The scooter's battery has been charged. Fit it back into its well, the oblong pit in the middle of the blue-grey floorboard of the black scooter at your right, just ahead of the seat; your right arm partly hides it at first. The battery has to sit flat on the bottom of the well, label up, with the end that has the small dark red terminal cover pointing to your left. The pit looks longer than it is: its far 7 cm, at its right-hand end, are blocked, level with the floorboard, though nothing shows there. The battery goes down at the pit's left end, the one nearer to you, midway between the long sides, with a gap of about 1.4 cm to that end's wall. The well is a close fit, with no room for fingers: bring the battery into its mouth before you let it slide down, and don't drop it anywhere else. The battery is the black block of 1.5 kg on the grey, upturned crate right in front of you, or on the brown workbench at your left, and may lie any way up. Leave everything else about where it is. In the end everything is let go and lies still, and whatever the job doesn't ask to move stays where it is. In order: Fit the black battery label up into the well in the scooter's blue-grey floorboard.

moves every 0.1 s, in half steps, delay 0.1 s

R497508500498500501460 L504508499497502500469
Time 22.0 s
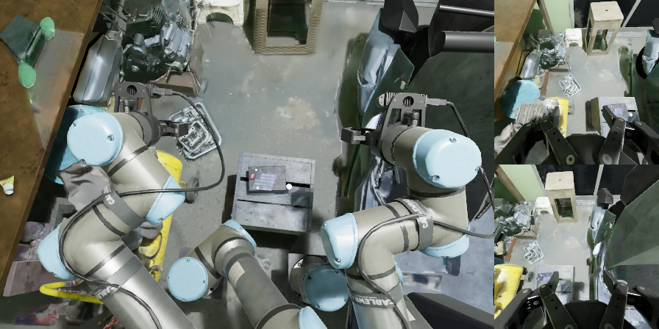C574 R562666316502587548600501494087 L438668323504588547600500492088

R493514498497498502460 L509514496497502500469
R490518497497498502461 L512520496496502498471
R490516500497498502477 L511518495497502500487
R490516500497498502492 L510514497497502500500
R492512499 L509514496497502500500
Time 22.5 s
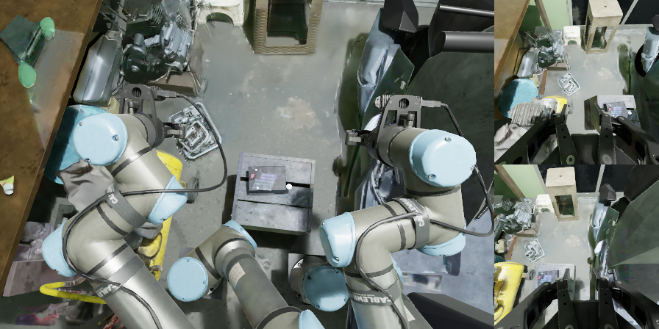C574 R560670315500589546600502496047 L440671322505589544600499490057

R494512499 L509512499497502500500
R496510501498500501500 L506512498
R494510499 L506510498497502500500
R494508499497498502500 L506510498
R494508499 L506508498497502500500
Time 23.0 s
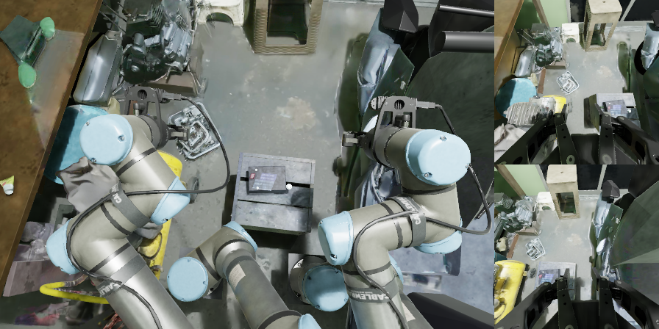C574 R559672315499589545600503496047 L442673321506590543599499489057

R496506501 L506508498
R497506500 L504506499
R497506500 L504506499499502498500
R497504500498500501500 L504506499
R497504500 L504506499
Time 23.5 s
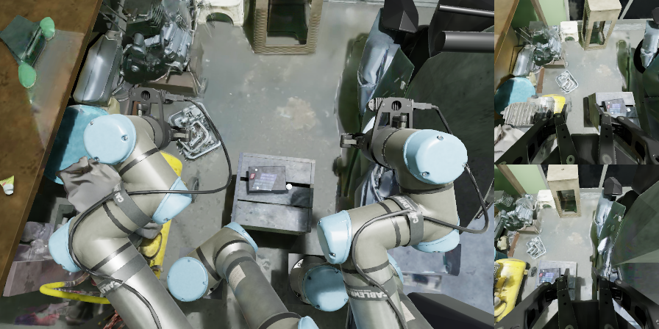C574 R558674315498590544600504497047 L443675321507591542599498488057

R497504500 L503504500497500500500
R497504500 L503504500
R497504500 L502504499
R498502501498498501500 L503504498
R498504501 L503506498
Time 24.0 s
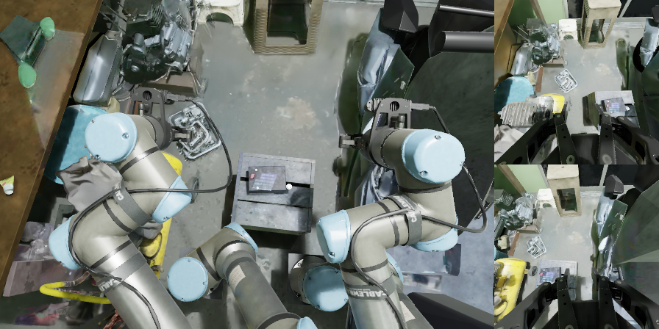C574 R558675315497590543600504497047 L444676321507591541599498488057

R496504501 L504506499
R497504500 L504506499497502500500
R497502500 L504504499
hold
hold
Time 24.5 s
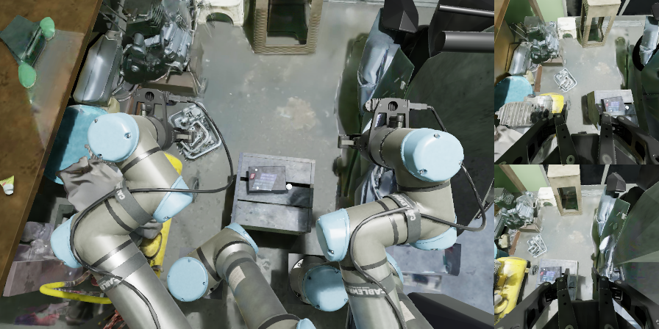C574 R557676315497590542600505498047 L444677321508592539599497487057

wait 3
L514532509495506496500
L560620525481520484500
L634734524460538472500
L613688512468530476500
L648718469459536478500
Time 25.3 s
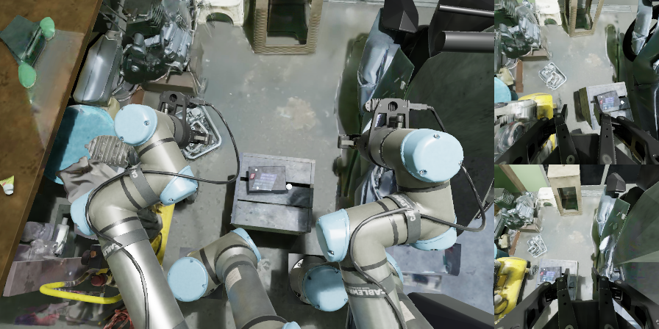C574 R557676315497590543600505498047 L462707324525595519594481472057

L668734418453540480500
L654712420457536482500
L619656401465528489500
L577600419475518493500
L566588427476516495500
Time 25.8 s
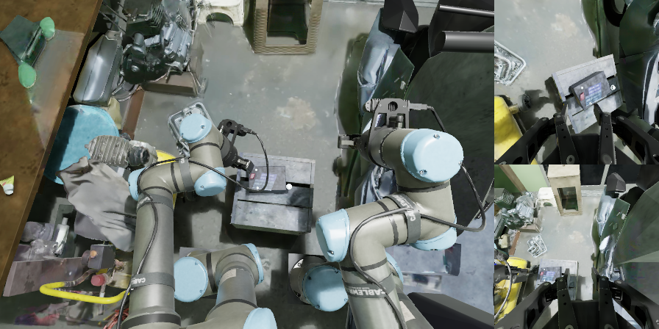C574 R557676315497590543600505498047 L491747305536592484583461459057

L516522481494504499500
hold
hold
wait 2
R486524508495498504500
R450584526487490512500
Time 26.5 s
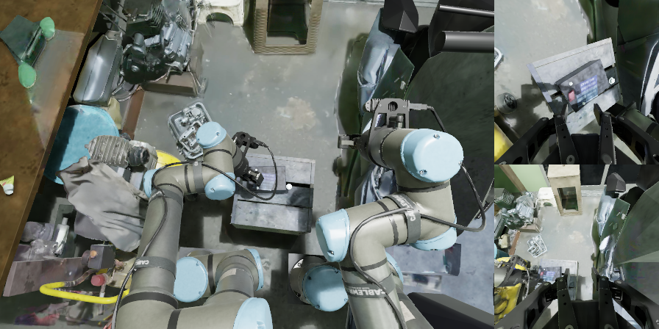C574 R557676315496590543600505498047 L493749303536592482582460459057

R403666541472480523500
R370736533459472532500
R358770499452470540500
R406680487468480528500
R416666460471482528500
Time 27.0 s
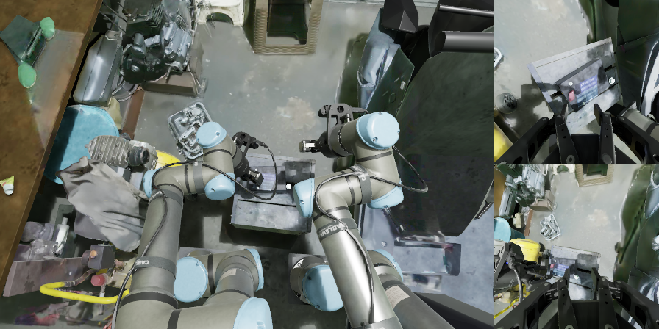C574 R532723318469594513595530511047 L493749303536592482582460459057

R422652440471484528500
R415678414464482536500
R446608433476490525500
R478546466489496513500
R494510492
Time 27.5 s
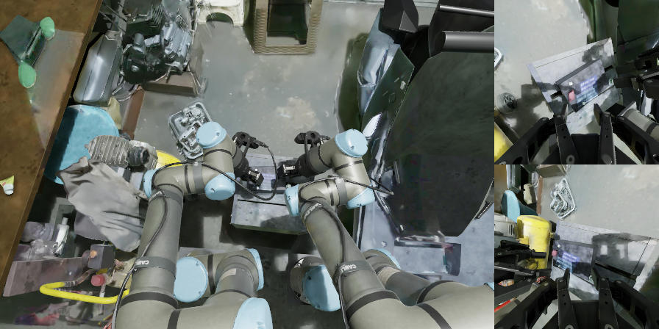C574 R518749306452587493586549512047 L493749303536592482582460459057

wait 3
R499508498 L499506498
R499514496 L499514496500502500500
R500520493500502500500 L498518494
R499518491 L498518494
R500516493 L498514497499502498500
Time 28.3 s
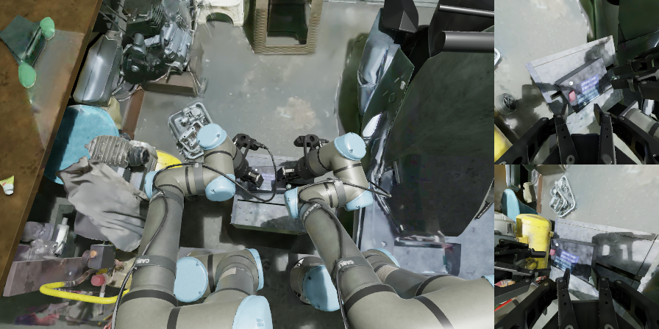C574 R518751305451587494586549512047 L493752302535592481581460458057

R500510497 L499508498
R502504499
R500506500 L501504502
R500510500 L501510502
R500514500 L501514502
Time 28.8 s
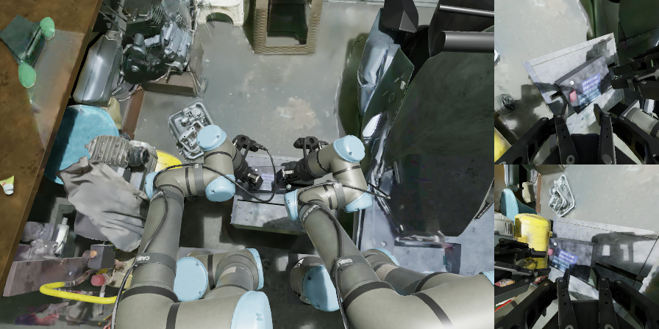C574 R518753305451587494586549512047 L492754302536591481581459457057

R499514498 L502512499
R499512498 L502510499
R499512498 L503510500
R500510500 L503510500
R500510500 L503508500
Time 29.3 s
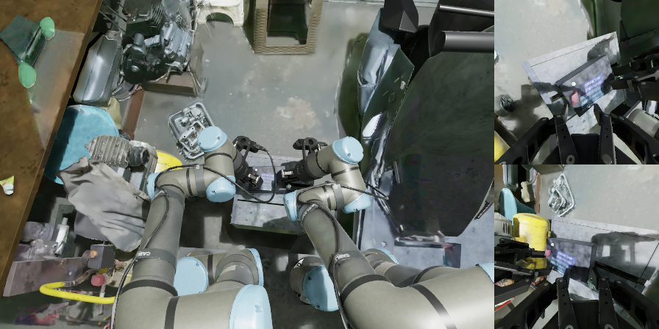C574 R518755304451587494586549512047 L493756302536591481581459457057

R500508500 L502506499
R500508500 L502506499
R499508498 L500506500
R499508498 L500506500
R499506498 L500504500
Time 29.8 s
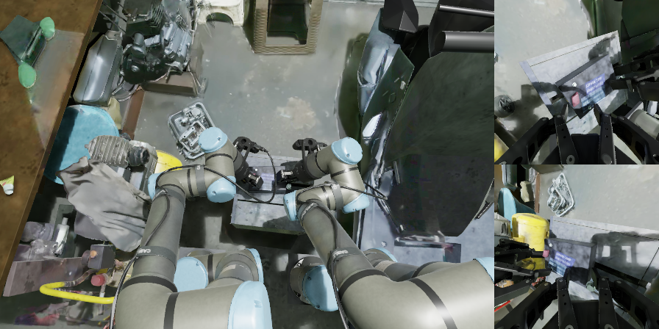C574 R518757304451587494586549512047 L493757302536591481581459457057

R498504501 L503504500
R497504500 L503504500
R497506500 L504506499
R497506500 L503504500
R497504500 L504502499
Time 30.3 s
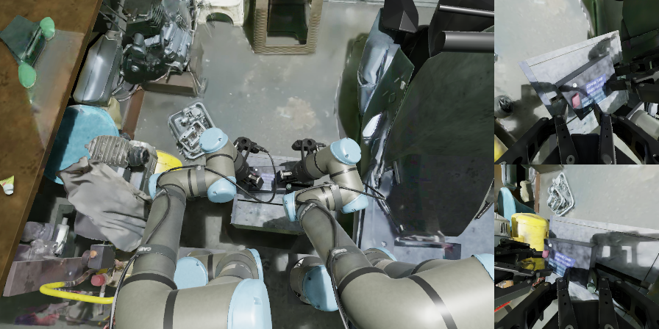C574 R517758304451587494586549512047 L493758302536591481581459457057

R497500500 L506498501
R497498500 L506498501
L504498502
hold
hold
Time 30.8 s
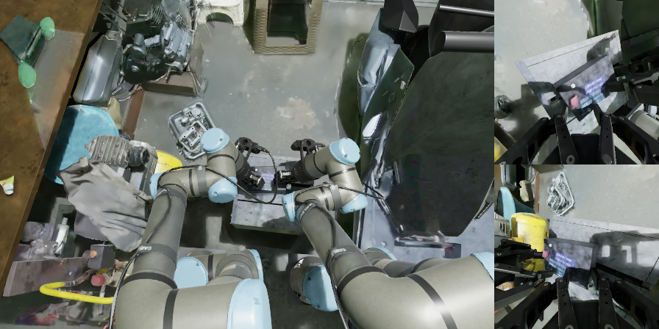C574 R517758304451587494586549512048 L494758302536591481581459457057

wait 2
R496498501 L504496502
R494494502 L504494502
R494490502 L504490502
R494484502 L507486502
R494478502 L507480502
R494472502 L507474502
R494466502 L504468502
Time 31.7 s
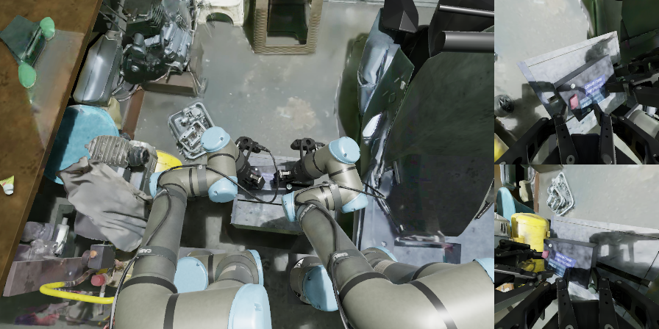C574 R517755304452588493587548511048 L494755302535592480581460458058

R494464502 L504466502
R494474502 L504476502
R494486502 L505488504
R494496502 L505496504
R494496502 L505496504
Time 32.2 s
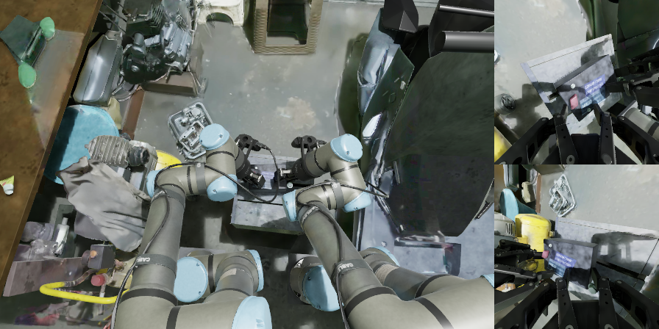C574 R517751304452588494587548511048 L494751302535592481581460457058

R494496502 L506496501
R494496502 L506498501
R494496502 L506498501
R494496502 L506498501
R494496502 L506498501
R504494495 L515496494
R515492489500502503500 L526494488
R523492484 L534494482
R521492482 L534494482
R520492480 L533494481
R523492481 L534492482
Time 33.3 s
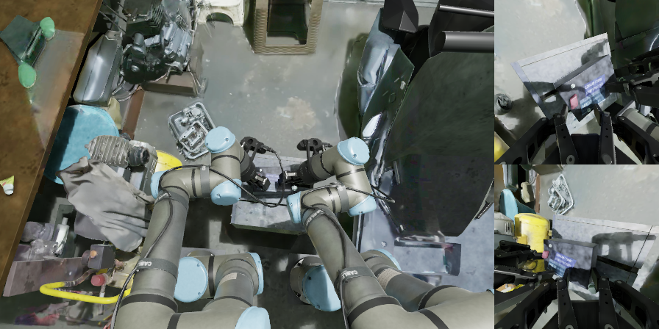C574 R522750301452587494587548510048 L499751299535592481581460457058

R523492481 L534492482
R518492484 L529492486
R515492484 L529494486
R518494484 L529494486502502499500
R521494482 L534492482
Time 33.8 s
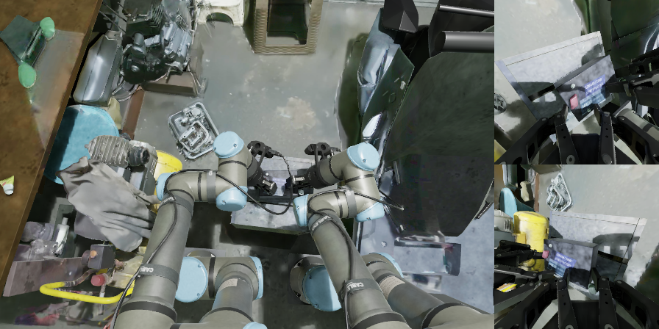C574 R527749297452587494587549510048 L504750295535592481581460457058

R523492481 L534492482
R523492481 L534492482
R523492481501502502500 L534492482
R521494482 L534492482
R518494484 L529492486
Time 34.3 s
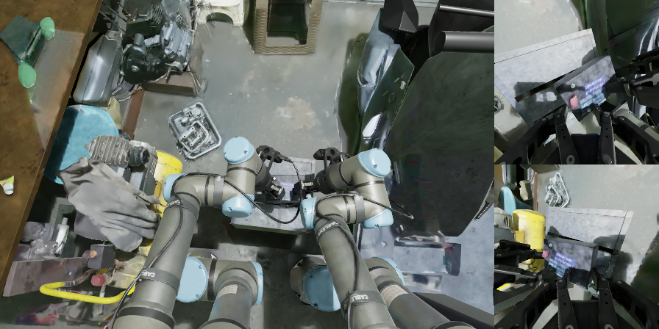C574 R533748293452587494587548510048 L510748291534592481581461456058

R518494484 L531492485
R520494483 L531492485
R523494481 L534492482
R524494482 L534492482
R524494482 L534492482500502497500
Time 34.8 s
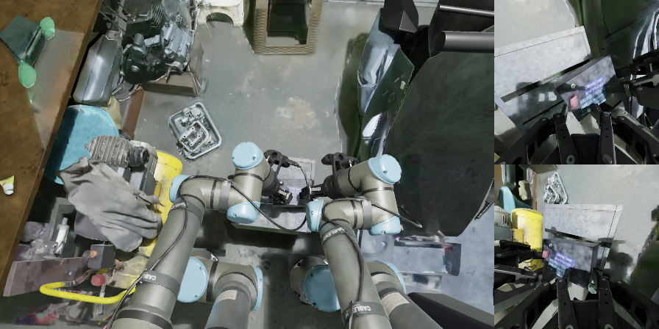C574 R539747289452587494587549510048 L516748287534592481581461456058

R524494482 L534492482
R523492484 L534492482
R518492487 L531490488
R519494486501502502500 L531490488
R521494485 L531490488
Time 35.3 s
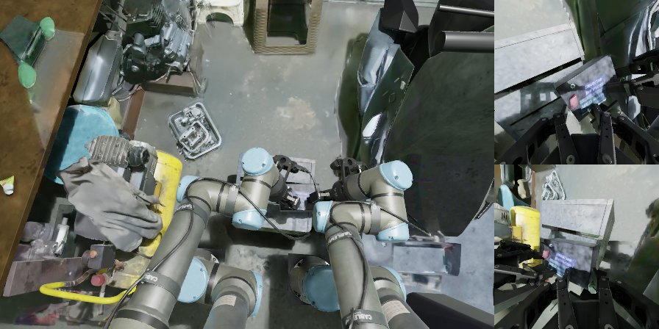C574 R544746285452587494587549509048 L521747283534592480581461456058

R524494482 L537490486
R523494481 L534490485
R524494482 L535488487
R524492482 L534488485
R523494484 L535488487500502497500
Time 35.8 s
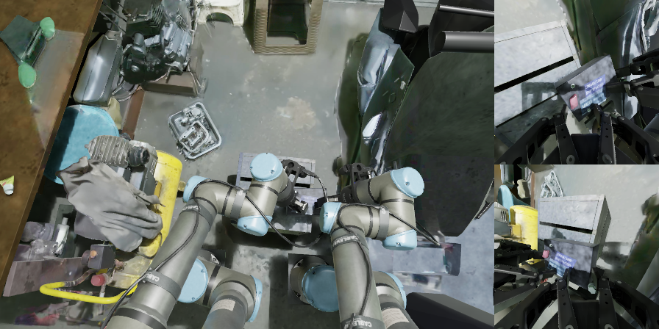C574 R550745281452587495587549509048 L527746279534592480581461456058

R519494486 L531490488
R518494487498502501500 L529492489
R515494489 L527490490
R515494489 L526492491
R513496491 L524490492
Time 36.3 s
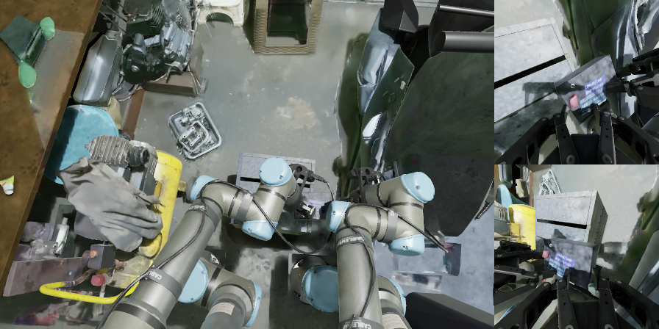C574 R555744278452587494587549508048 L532745276533592480580461455058

R513496491 L524492492
R511496492 L522490494
R510496493 L521492495
R507496492 L519492496
R507498492 L518492497
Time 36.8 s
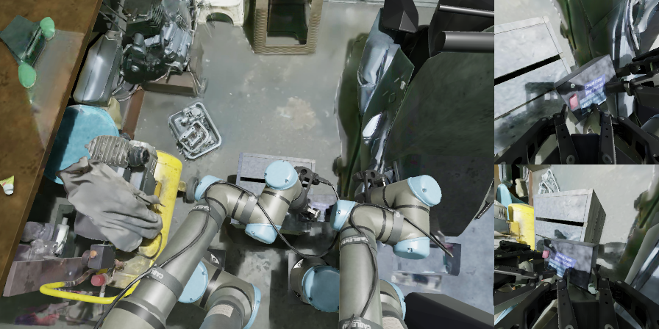C574 R558744276452587494587549508048 L535745274534592480580461455058

R505498494 L518492497
R505498496 L516492498
R505498496 L516492498
R503496498 L514492499
R502498496 L514492499
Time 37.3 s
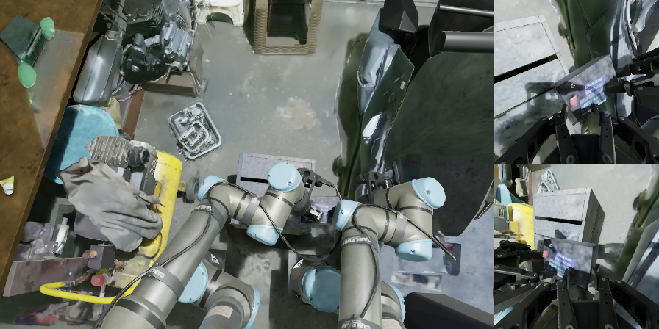C574 R560743275452587495587549508048 L537744273534592480580461455058

R502498496 L514494499
R502498496 L514492499
R502498496 L513492501
R500498497 L513492501
R500498497 L513492501
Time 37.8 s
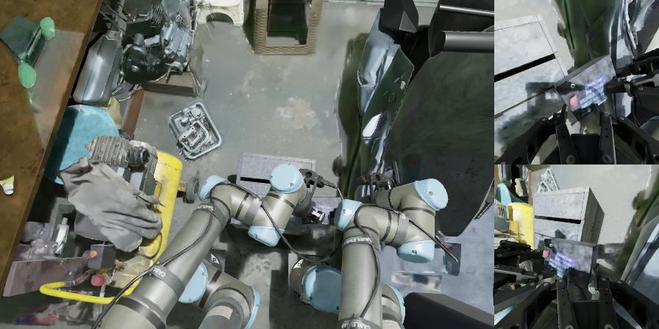C574 R561743274452587495587549508048 L538744272534592480580461455058

R502498499 L514492499
R502498499 L513492501
R503498498 L514492499502502496500
R502498496 L513492501
R502498496 L513492501
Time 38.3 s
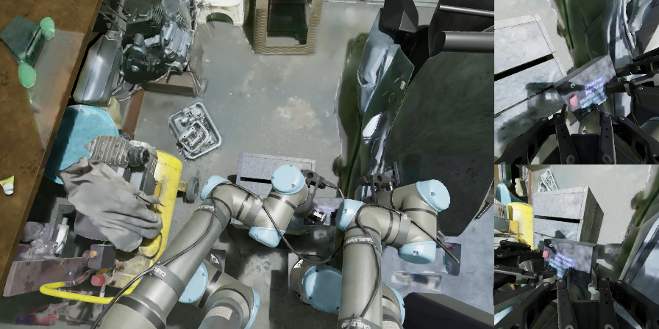C574 R562743273452587495587549508048 L539744271534592480580461455058

L511494502
L511494502
L510494503
L508492501
L508492501
L508494501
L508494501
L510494503
L508494504
R505498494501502502500 L518492497
R515496487 L527490490
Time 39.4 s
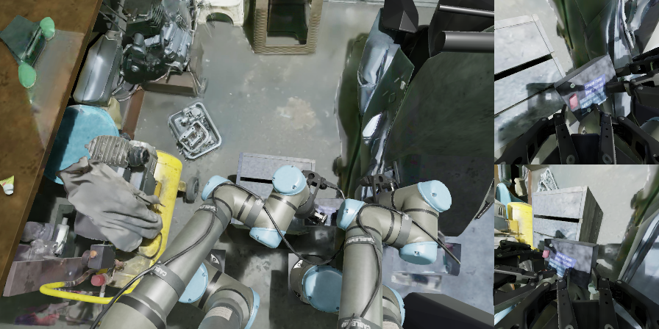C574 R562743273452587495587548508048 L540744271534592480580461454058

R523496481 L535488484
R524494482 L535488484
R524496482 L535488484
R526496481 L537488486
R525496480 L535488484
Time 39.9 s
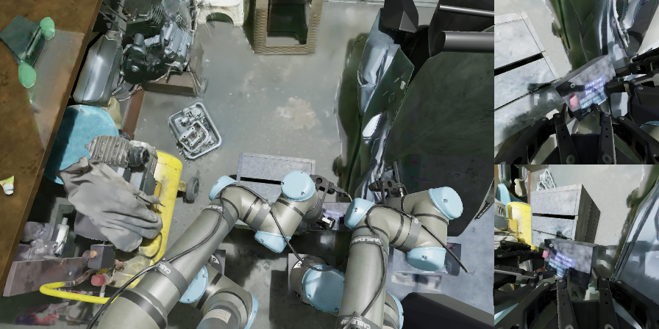C574 R568742268452588496587548508048 L546743267534592480580461454058

R520496483 L531490488
R520496483 L531490488500502497500
R521498485500502503500 L533490488
R524496482 L537490486
R524498482 L537490486
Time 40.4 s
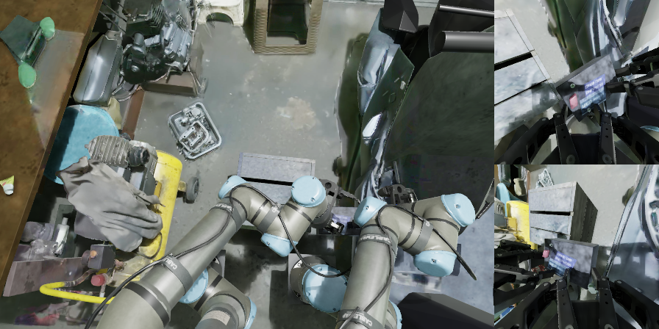C574 R574741265451587496587549507048 L551742263534592480580461454058

R523496481 L537490486
R525498480 L537488486
R523498481 L537490486
R518498484 L532490489
R519498486498502501500 L532490489
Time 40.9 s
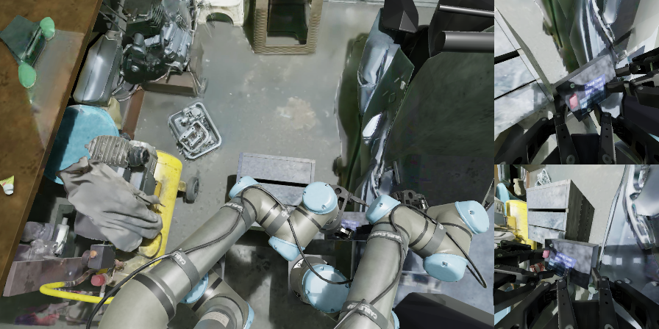C574 R580740261452587496587549507048 L558741259534592479580461454058

R521498485 L532490489500502497500
R524500482 L538490487
R526500481 L538492487
R526500481 L538492487
R524500482 L538492487
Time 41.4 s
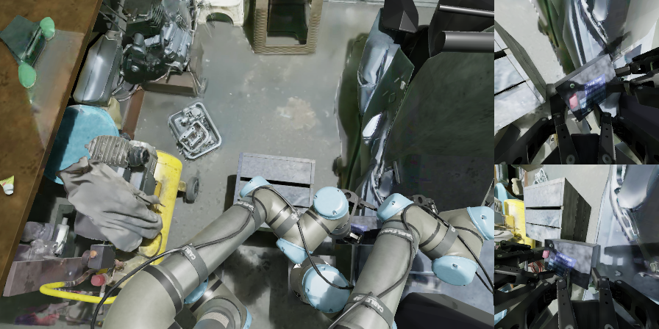C574 R586740257452587496587548506048 L564741256533592479579461453058

R524500482 L536490489
R518500484 L532490489
R519500486 L533492491
R521500485 L535494490
R525502484 L539494489
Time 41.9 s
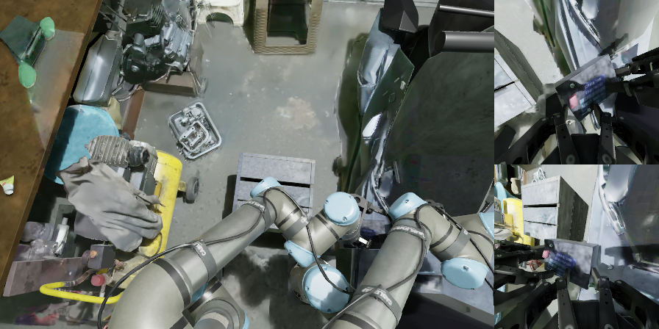C574 R592740254452588496587548507048 L570741253533592479579461453058

R524502482 L538492487
R524502482 L538492487
R524500482 L538492487
R525502484 L539492489
R519502486 L533494491
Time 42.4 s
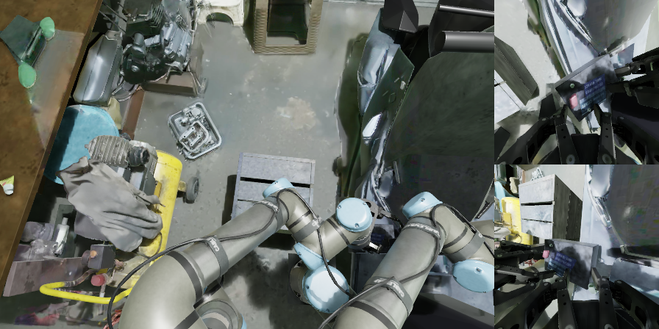C574 R599740251452588496587548507048 L576740250533592479579461453058

R519502486 L534494492
R521502485 L534494492
R527504486 L540494491
R525504484 L539494489
R525504484 L539494489
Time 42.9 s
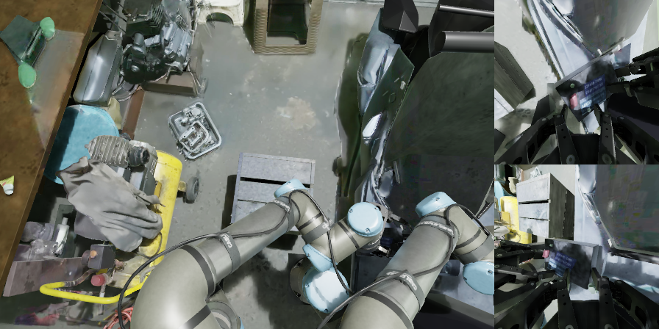C574 R605740248452588496587548506048 L582741247533592479579461453058

R525504484 L539494489
R525504487 L539494489
R521504487 L533494491
R519504489 L534496492
R521504487 L534496492
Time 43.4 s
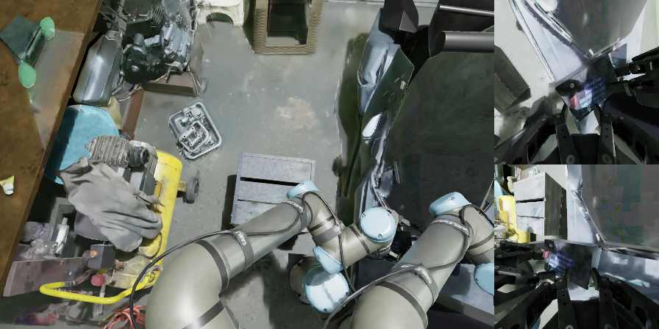C574 R611741246452588496587548506048 L589741244533592479579461453058

R525506487 L540496491
R527506486 L540496491
R527506486 L540498491
R527506486 L541496492
R525506487 L540496491
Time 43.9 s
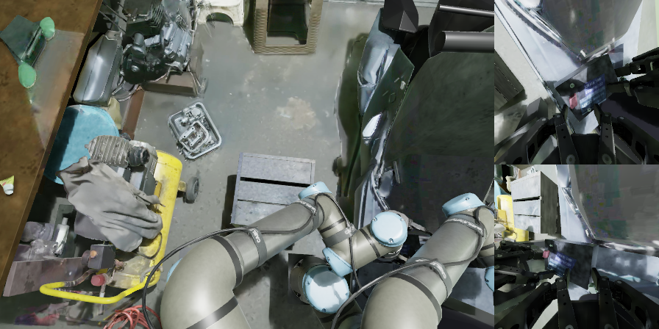C574 R618741243452588496587548506048 L596742242533592479579461453058

R519506489 L534496492
R519506489 L534496492
R521506487 L535496494
R526506488 L541496492
R526508488 L540498493
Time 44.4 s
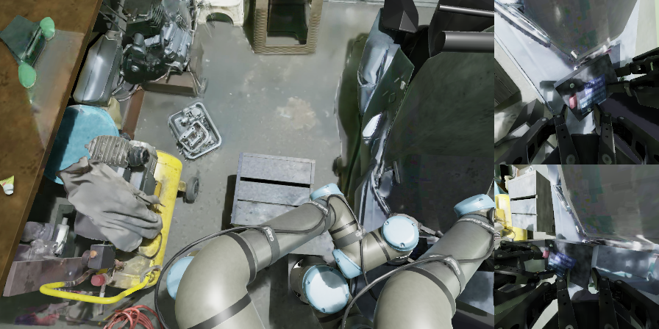C574 R625742241452588496587548506048 L602743240533592479579461453058

R526508488 L539498492
R525508487 L539498492
R523508488 L539498492
R519506489 L535498494
R519506491 L532498496
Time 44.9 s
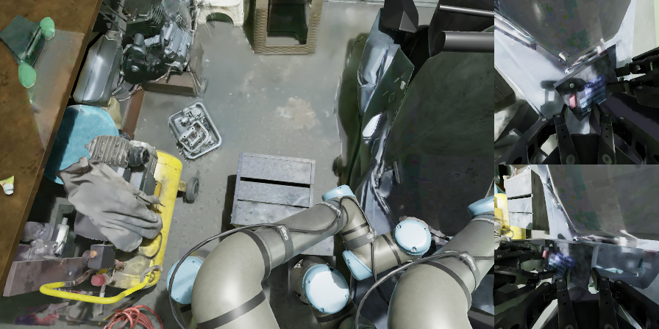C574 R631744239452588496587548506048 L609744238533592479579461453058

R516506491 L530496498
R514508492 L529498496
R513506491 L526496496
R512506493 L526496496
R510506493 L525494497
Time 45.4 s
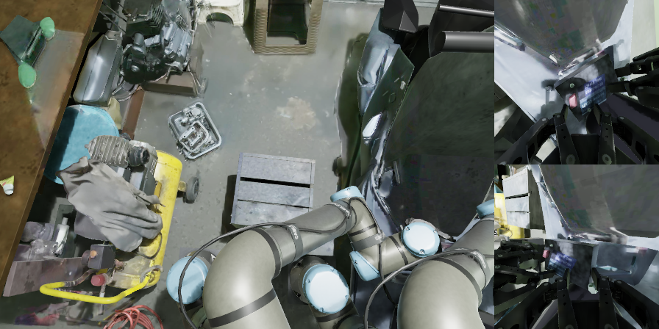C574 R636744238452588496587548506048 L613745237533592479579461453058

R508506494 L523496498
R506506495 L520496497
R505506494 L520494497
R504504495 L519494499
R504504495 L517494500
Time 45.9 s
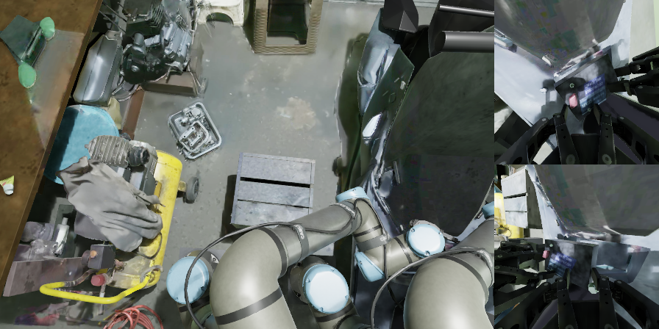C574 R639745237452588496587548506048 L616746236533592479579461453058

R502504496 L517494500
R501504494 L516494498
R501504494 L514494499
R499504496 L514494499
R499504496 L514494499
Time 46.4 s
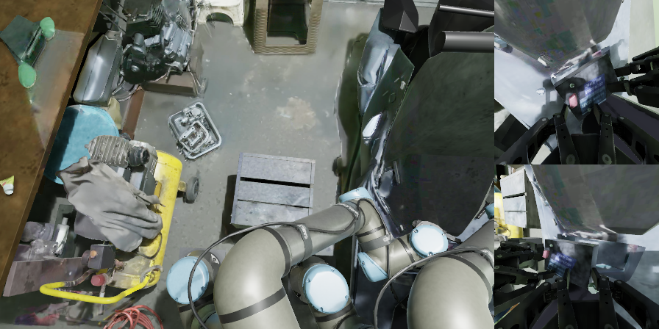C574 R640745237452588496587548506048 L618746236533592479579461453058

R499504496 L514494499
R498504494 L513494501
R499504496 L513494501
R499504496 L514494499
R499504496 L513494498
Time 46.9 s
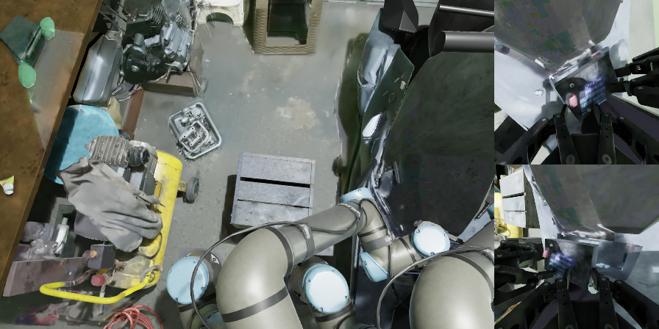C574 R642746237452588496587548506048 L619746235533592479579461453058

R499504496 L513494498
R499504496 L512494499
R499504496 L513494501
R498502497 L513494501
R496502495 L510494500
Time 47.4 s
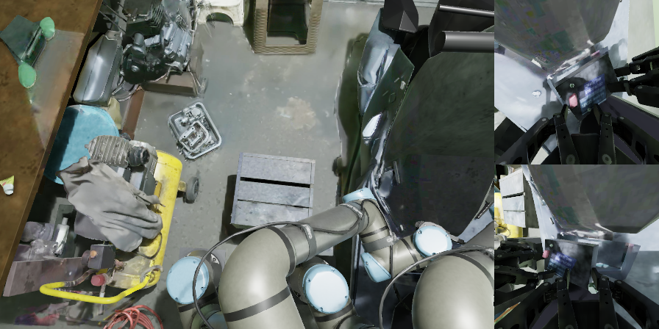C574 R643746236452588496587548506048 L620747235533592479579461453058

R495502496 L508492501
R493504498 L507492500
R493504498 L507492500
R493504498 L507492500
R493502498 L508492501
R493502498 L508492501
R493504498 L508492501
R493506498502502503500 L508496501502502496500
R493508498 L508498501503502498500
R493510498505504504500 L508500501506504498500
R492510496505502504500 L507500500506502498500
R492510496507502502500 L507500500506502498500
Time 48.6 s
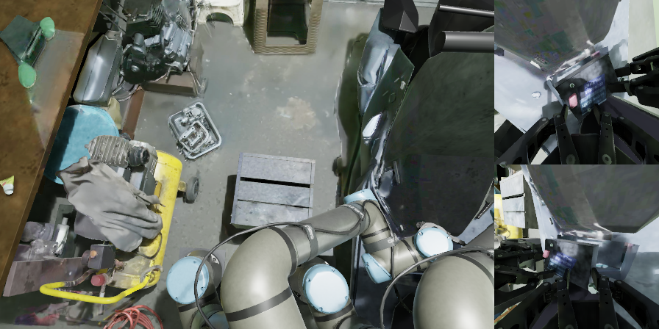C574 R643747236452587499587548506048 L620748235533593481579462451058

R493510498505502504500 L509500499
R493510498505502504500 L507502500505502496500
R495510496505502504500 L510500500505502496500
R493510498 L507500500
R493512498 L507502500
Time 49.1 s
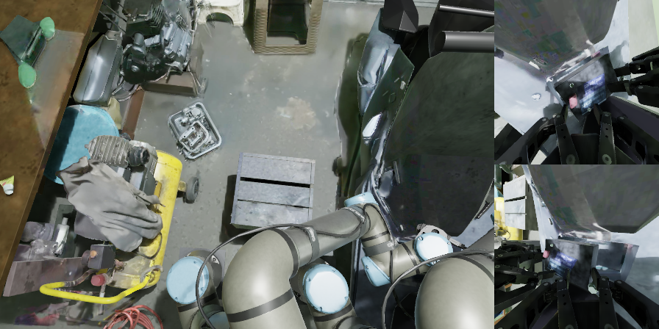C574 R643748236451587503587548508048 L620749235533593484578464449058

R492512499 L507500500
R493510498 L508500501
R492510499 L507500500
R493508498 L507500500
R492510499 L507500500
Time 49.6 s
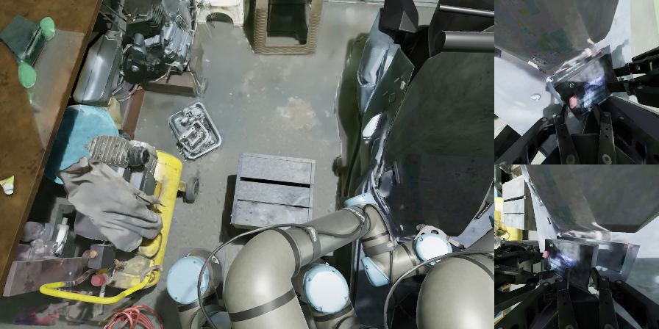C574 R643750236451587503587548508048 L620750235533593484578464449058

R492508499 L507500500
R492510499 L507500500
R493508498 L507500500
R492510499 L507500500
R493510498 L507500500
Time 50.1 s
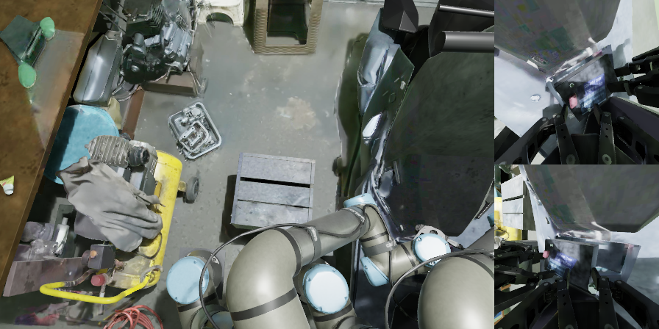C574 R643751236451587503587548508048 L620752235533593484578464449058

R492510499 L507500500
R492510499 L507500500
R492508499 L507498500
R492506499 L507496500
R493504498 L507496500
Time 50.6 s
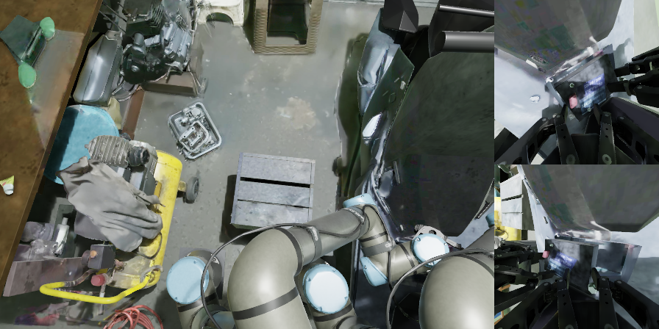C574 R643752236451587503587548508048 L620753235533593484578464449058

R493504498 L507494500
R492504499 L507494500
R492502499 L508494501
R492502499 L508494501
R492502499 L507494500
R492502499 L507494500
R492502499 L508494501
R492506499 L508496501
R490508500 L507498502
R491512501 L508502504
R491514501 L508504504
R493512500 L510504503
R492512499 L508502501
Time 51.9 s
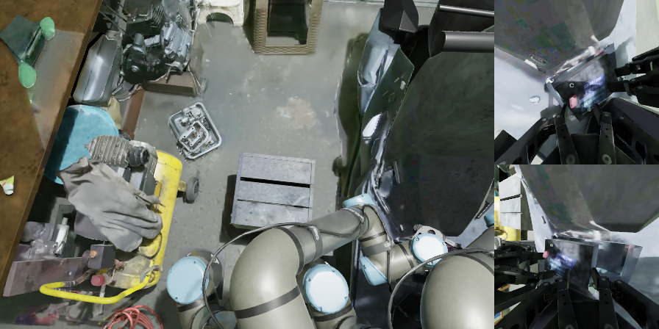C574 R643754236452587503587548508048 L620755235533593484578464449058

R490512500 L508502501
R490512500 L507502502
R490512500 L507502502
R492512499 L507502502
R492512499 L508502501
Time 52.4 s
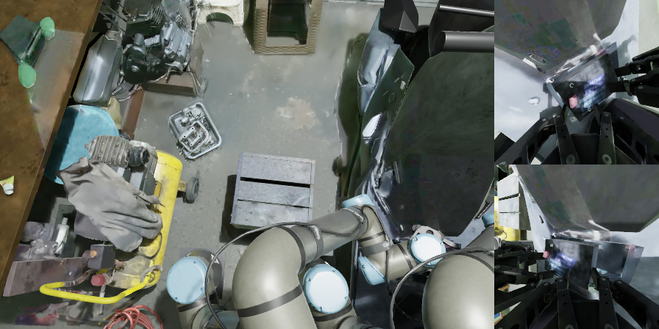C574 R643756236452587503587548508048 L620756235533593484578464449058

R492510499 L508500501
R492508499 L508498501
R492508499 L508498501
R492510499 L508500501
R492510499 L508500501
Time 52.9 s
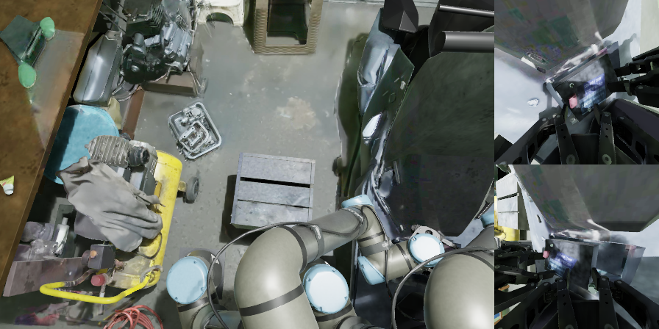C574 R643757236452587503587548508048 L620758235533593484578464449058

R490510497 L507500502
R492508499 L507498502
R490510497 L507500502
R492510499 L508500501
R492510499 L508500501
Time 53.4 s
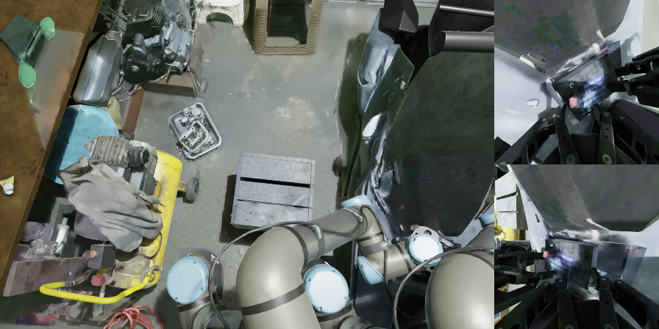C574 R643758236452587503587548508048 L620759235533593484578464449058

R492508499 L508498501
R492506499 L507496502
R492506499 L506494501
R490504497 L506494501
R492504499 L508494501
R492502499 L508492501
R492502499 L508492501
R492502499 L508492501
R492502499 L508492501
R497502500500502503511 L502492503500500497510
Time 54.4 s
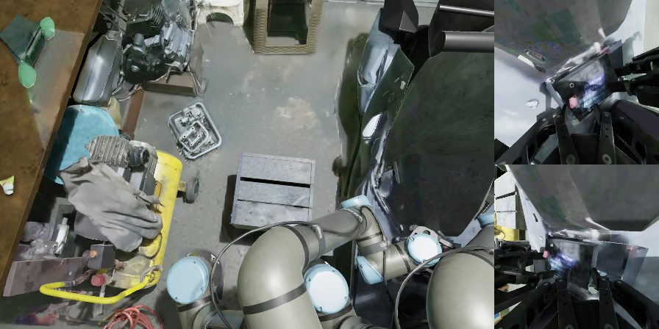C574 R643759236451587503587548508048 L620760235533593484578464449058

R502502499500502503511 L497492502500500497510
R504496499500502503510 L494486502500502497510
R509492496 L490488503
R508458497 L492454503
R506430495 L494428502
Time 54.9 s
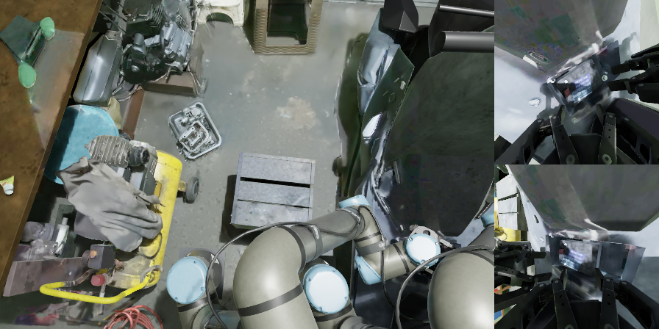C574 R644757236450587503587550507058 L619757235533593484577463448068

R506400498 L496396501
R505396496 L497392502
R504430499 L497426502
R503470498 L500466503
hold
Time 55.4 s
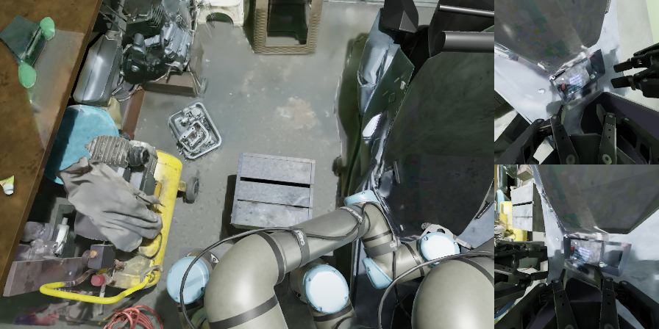C574 R645739236450587503587549507058 L618739235534593484577463448068

hold
hold
hold
hold
hold
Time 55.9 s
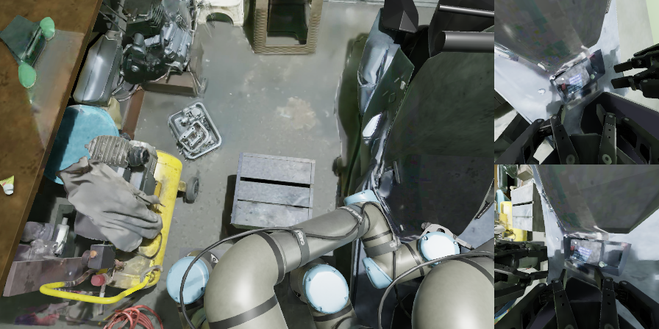C574 R645739236450587503587549507058 L618739235534593484577463448068

hold
hold
hold
hold
hold
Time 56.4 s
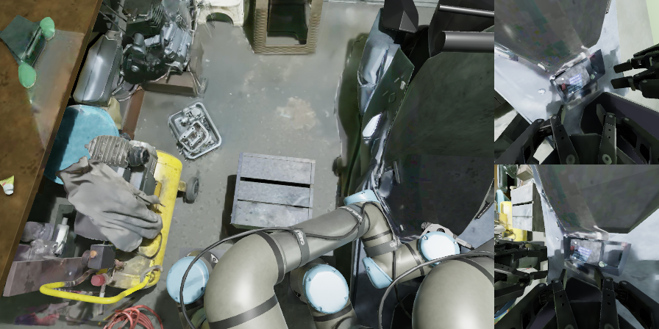C574 R645739236450587503587549507058 L618739235534593484577463448068

hold
hold
hold
hold
hold
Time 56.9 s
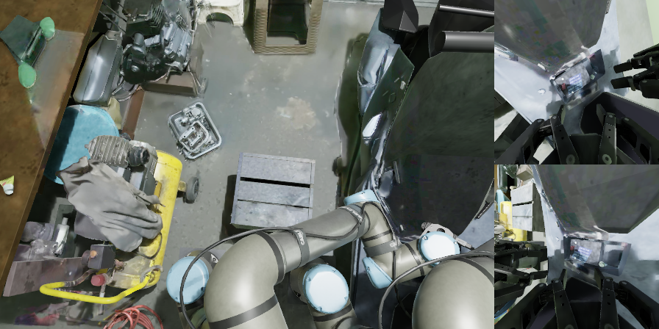C574 R645739236450587503587549507058 L618739235534593484577463448068

done
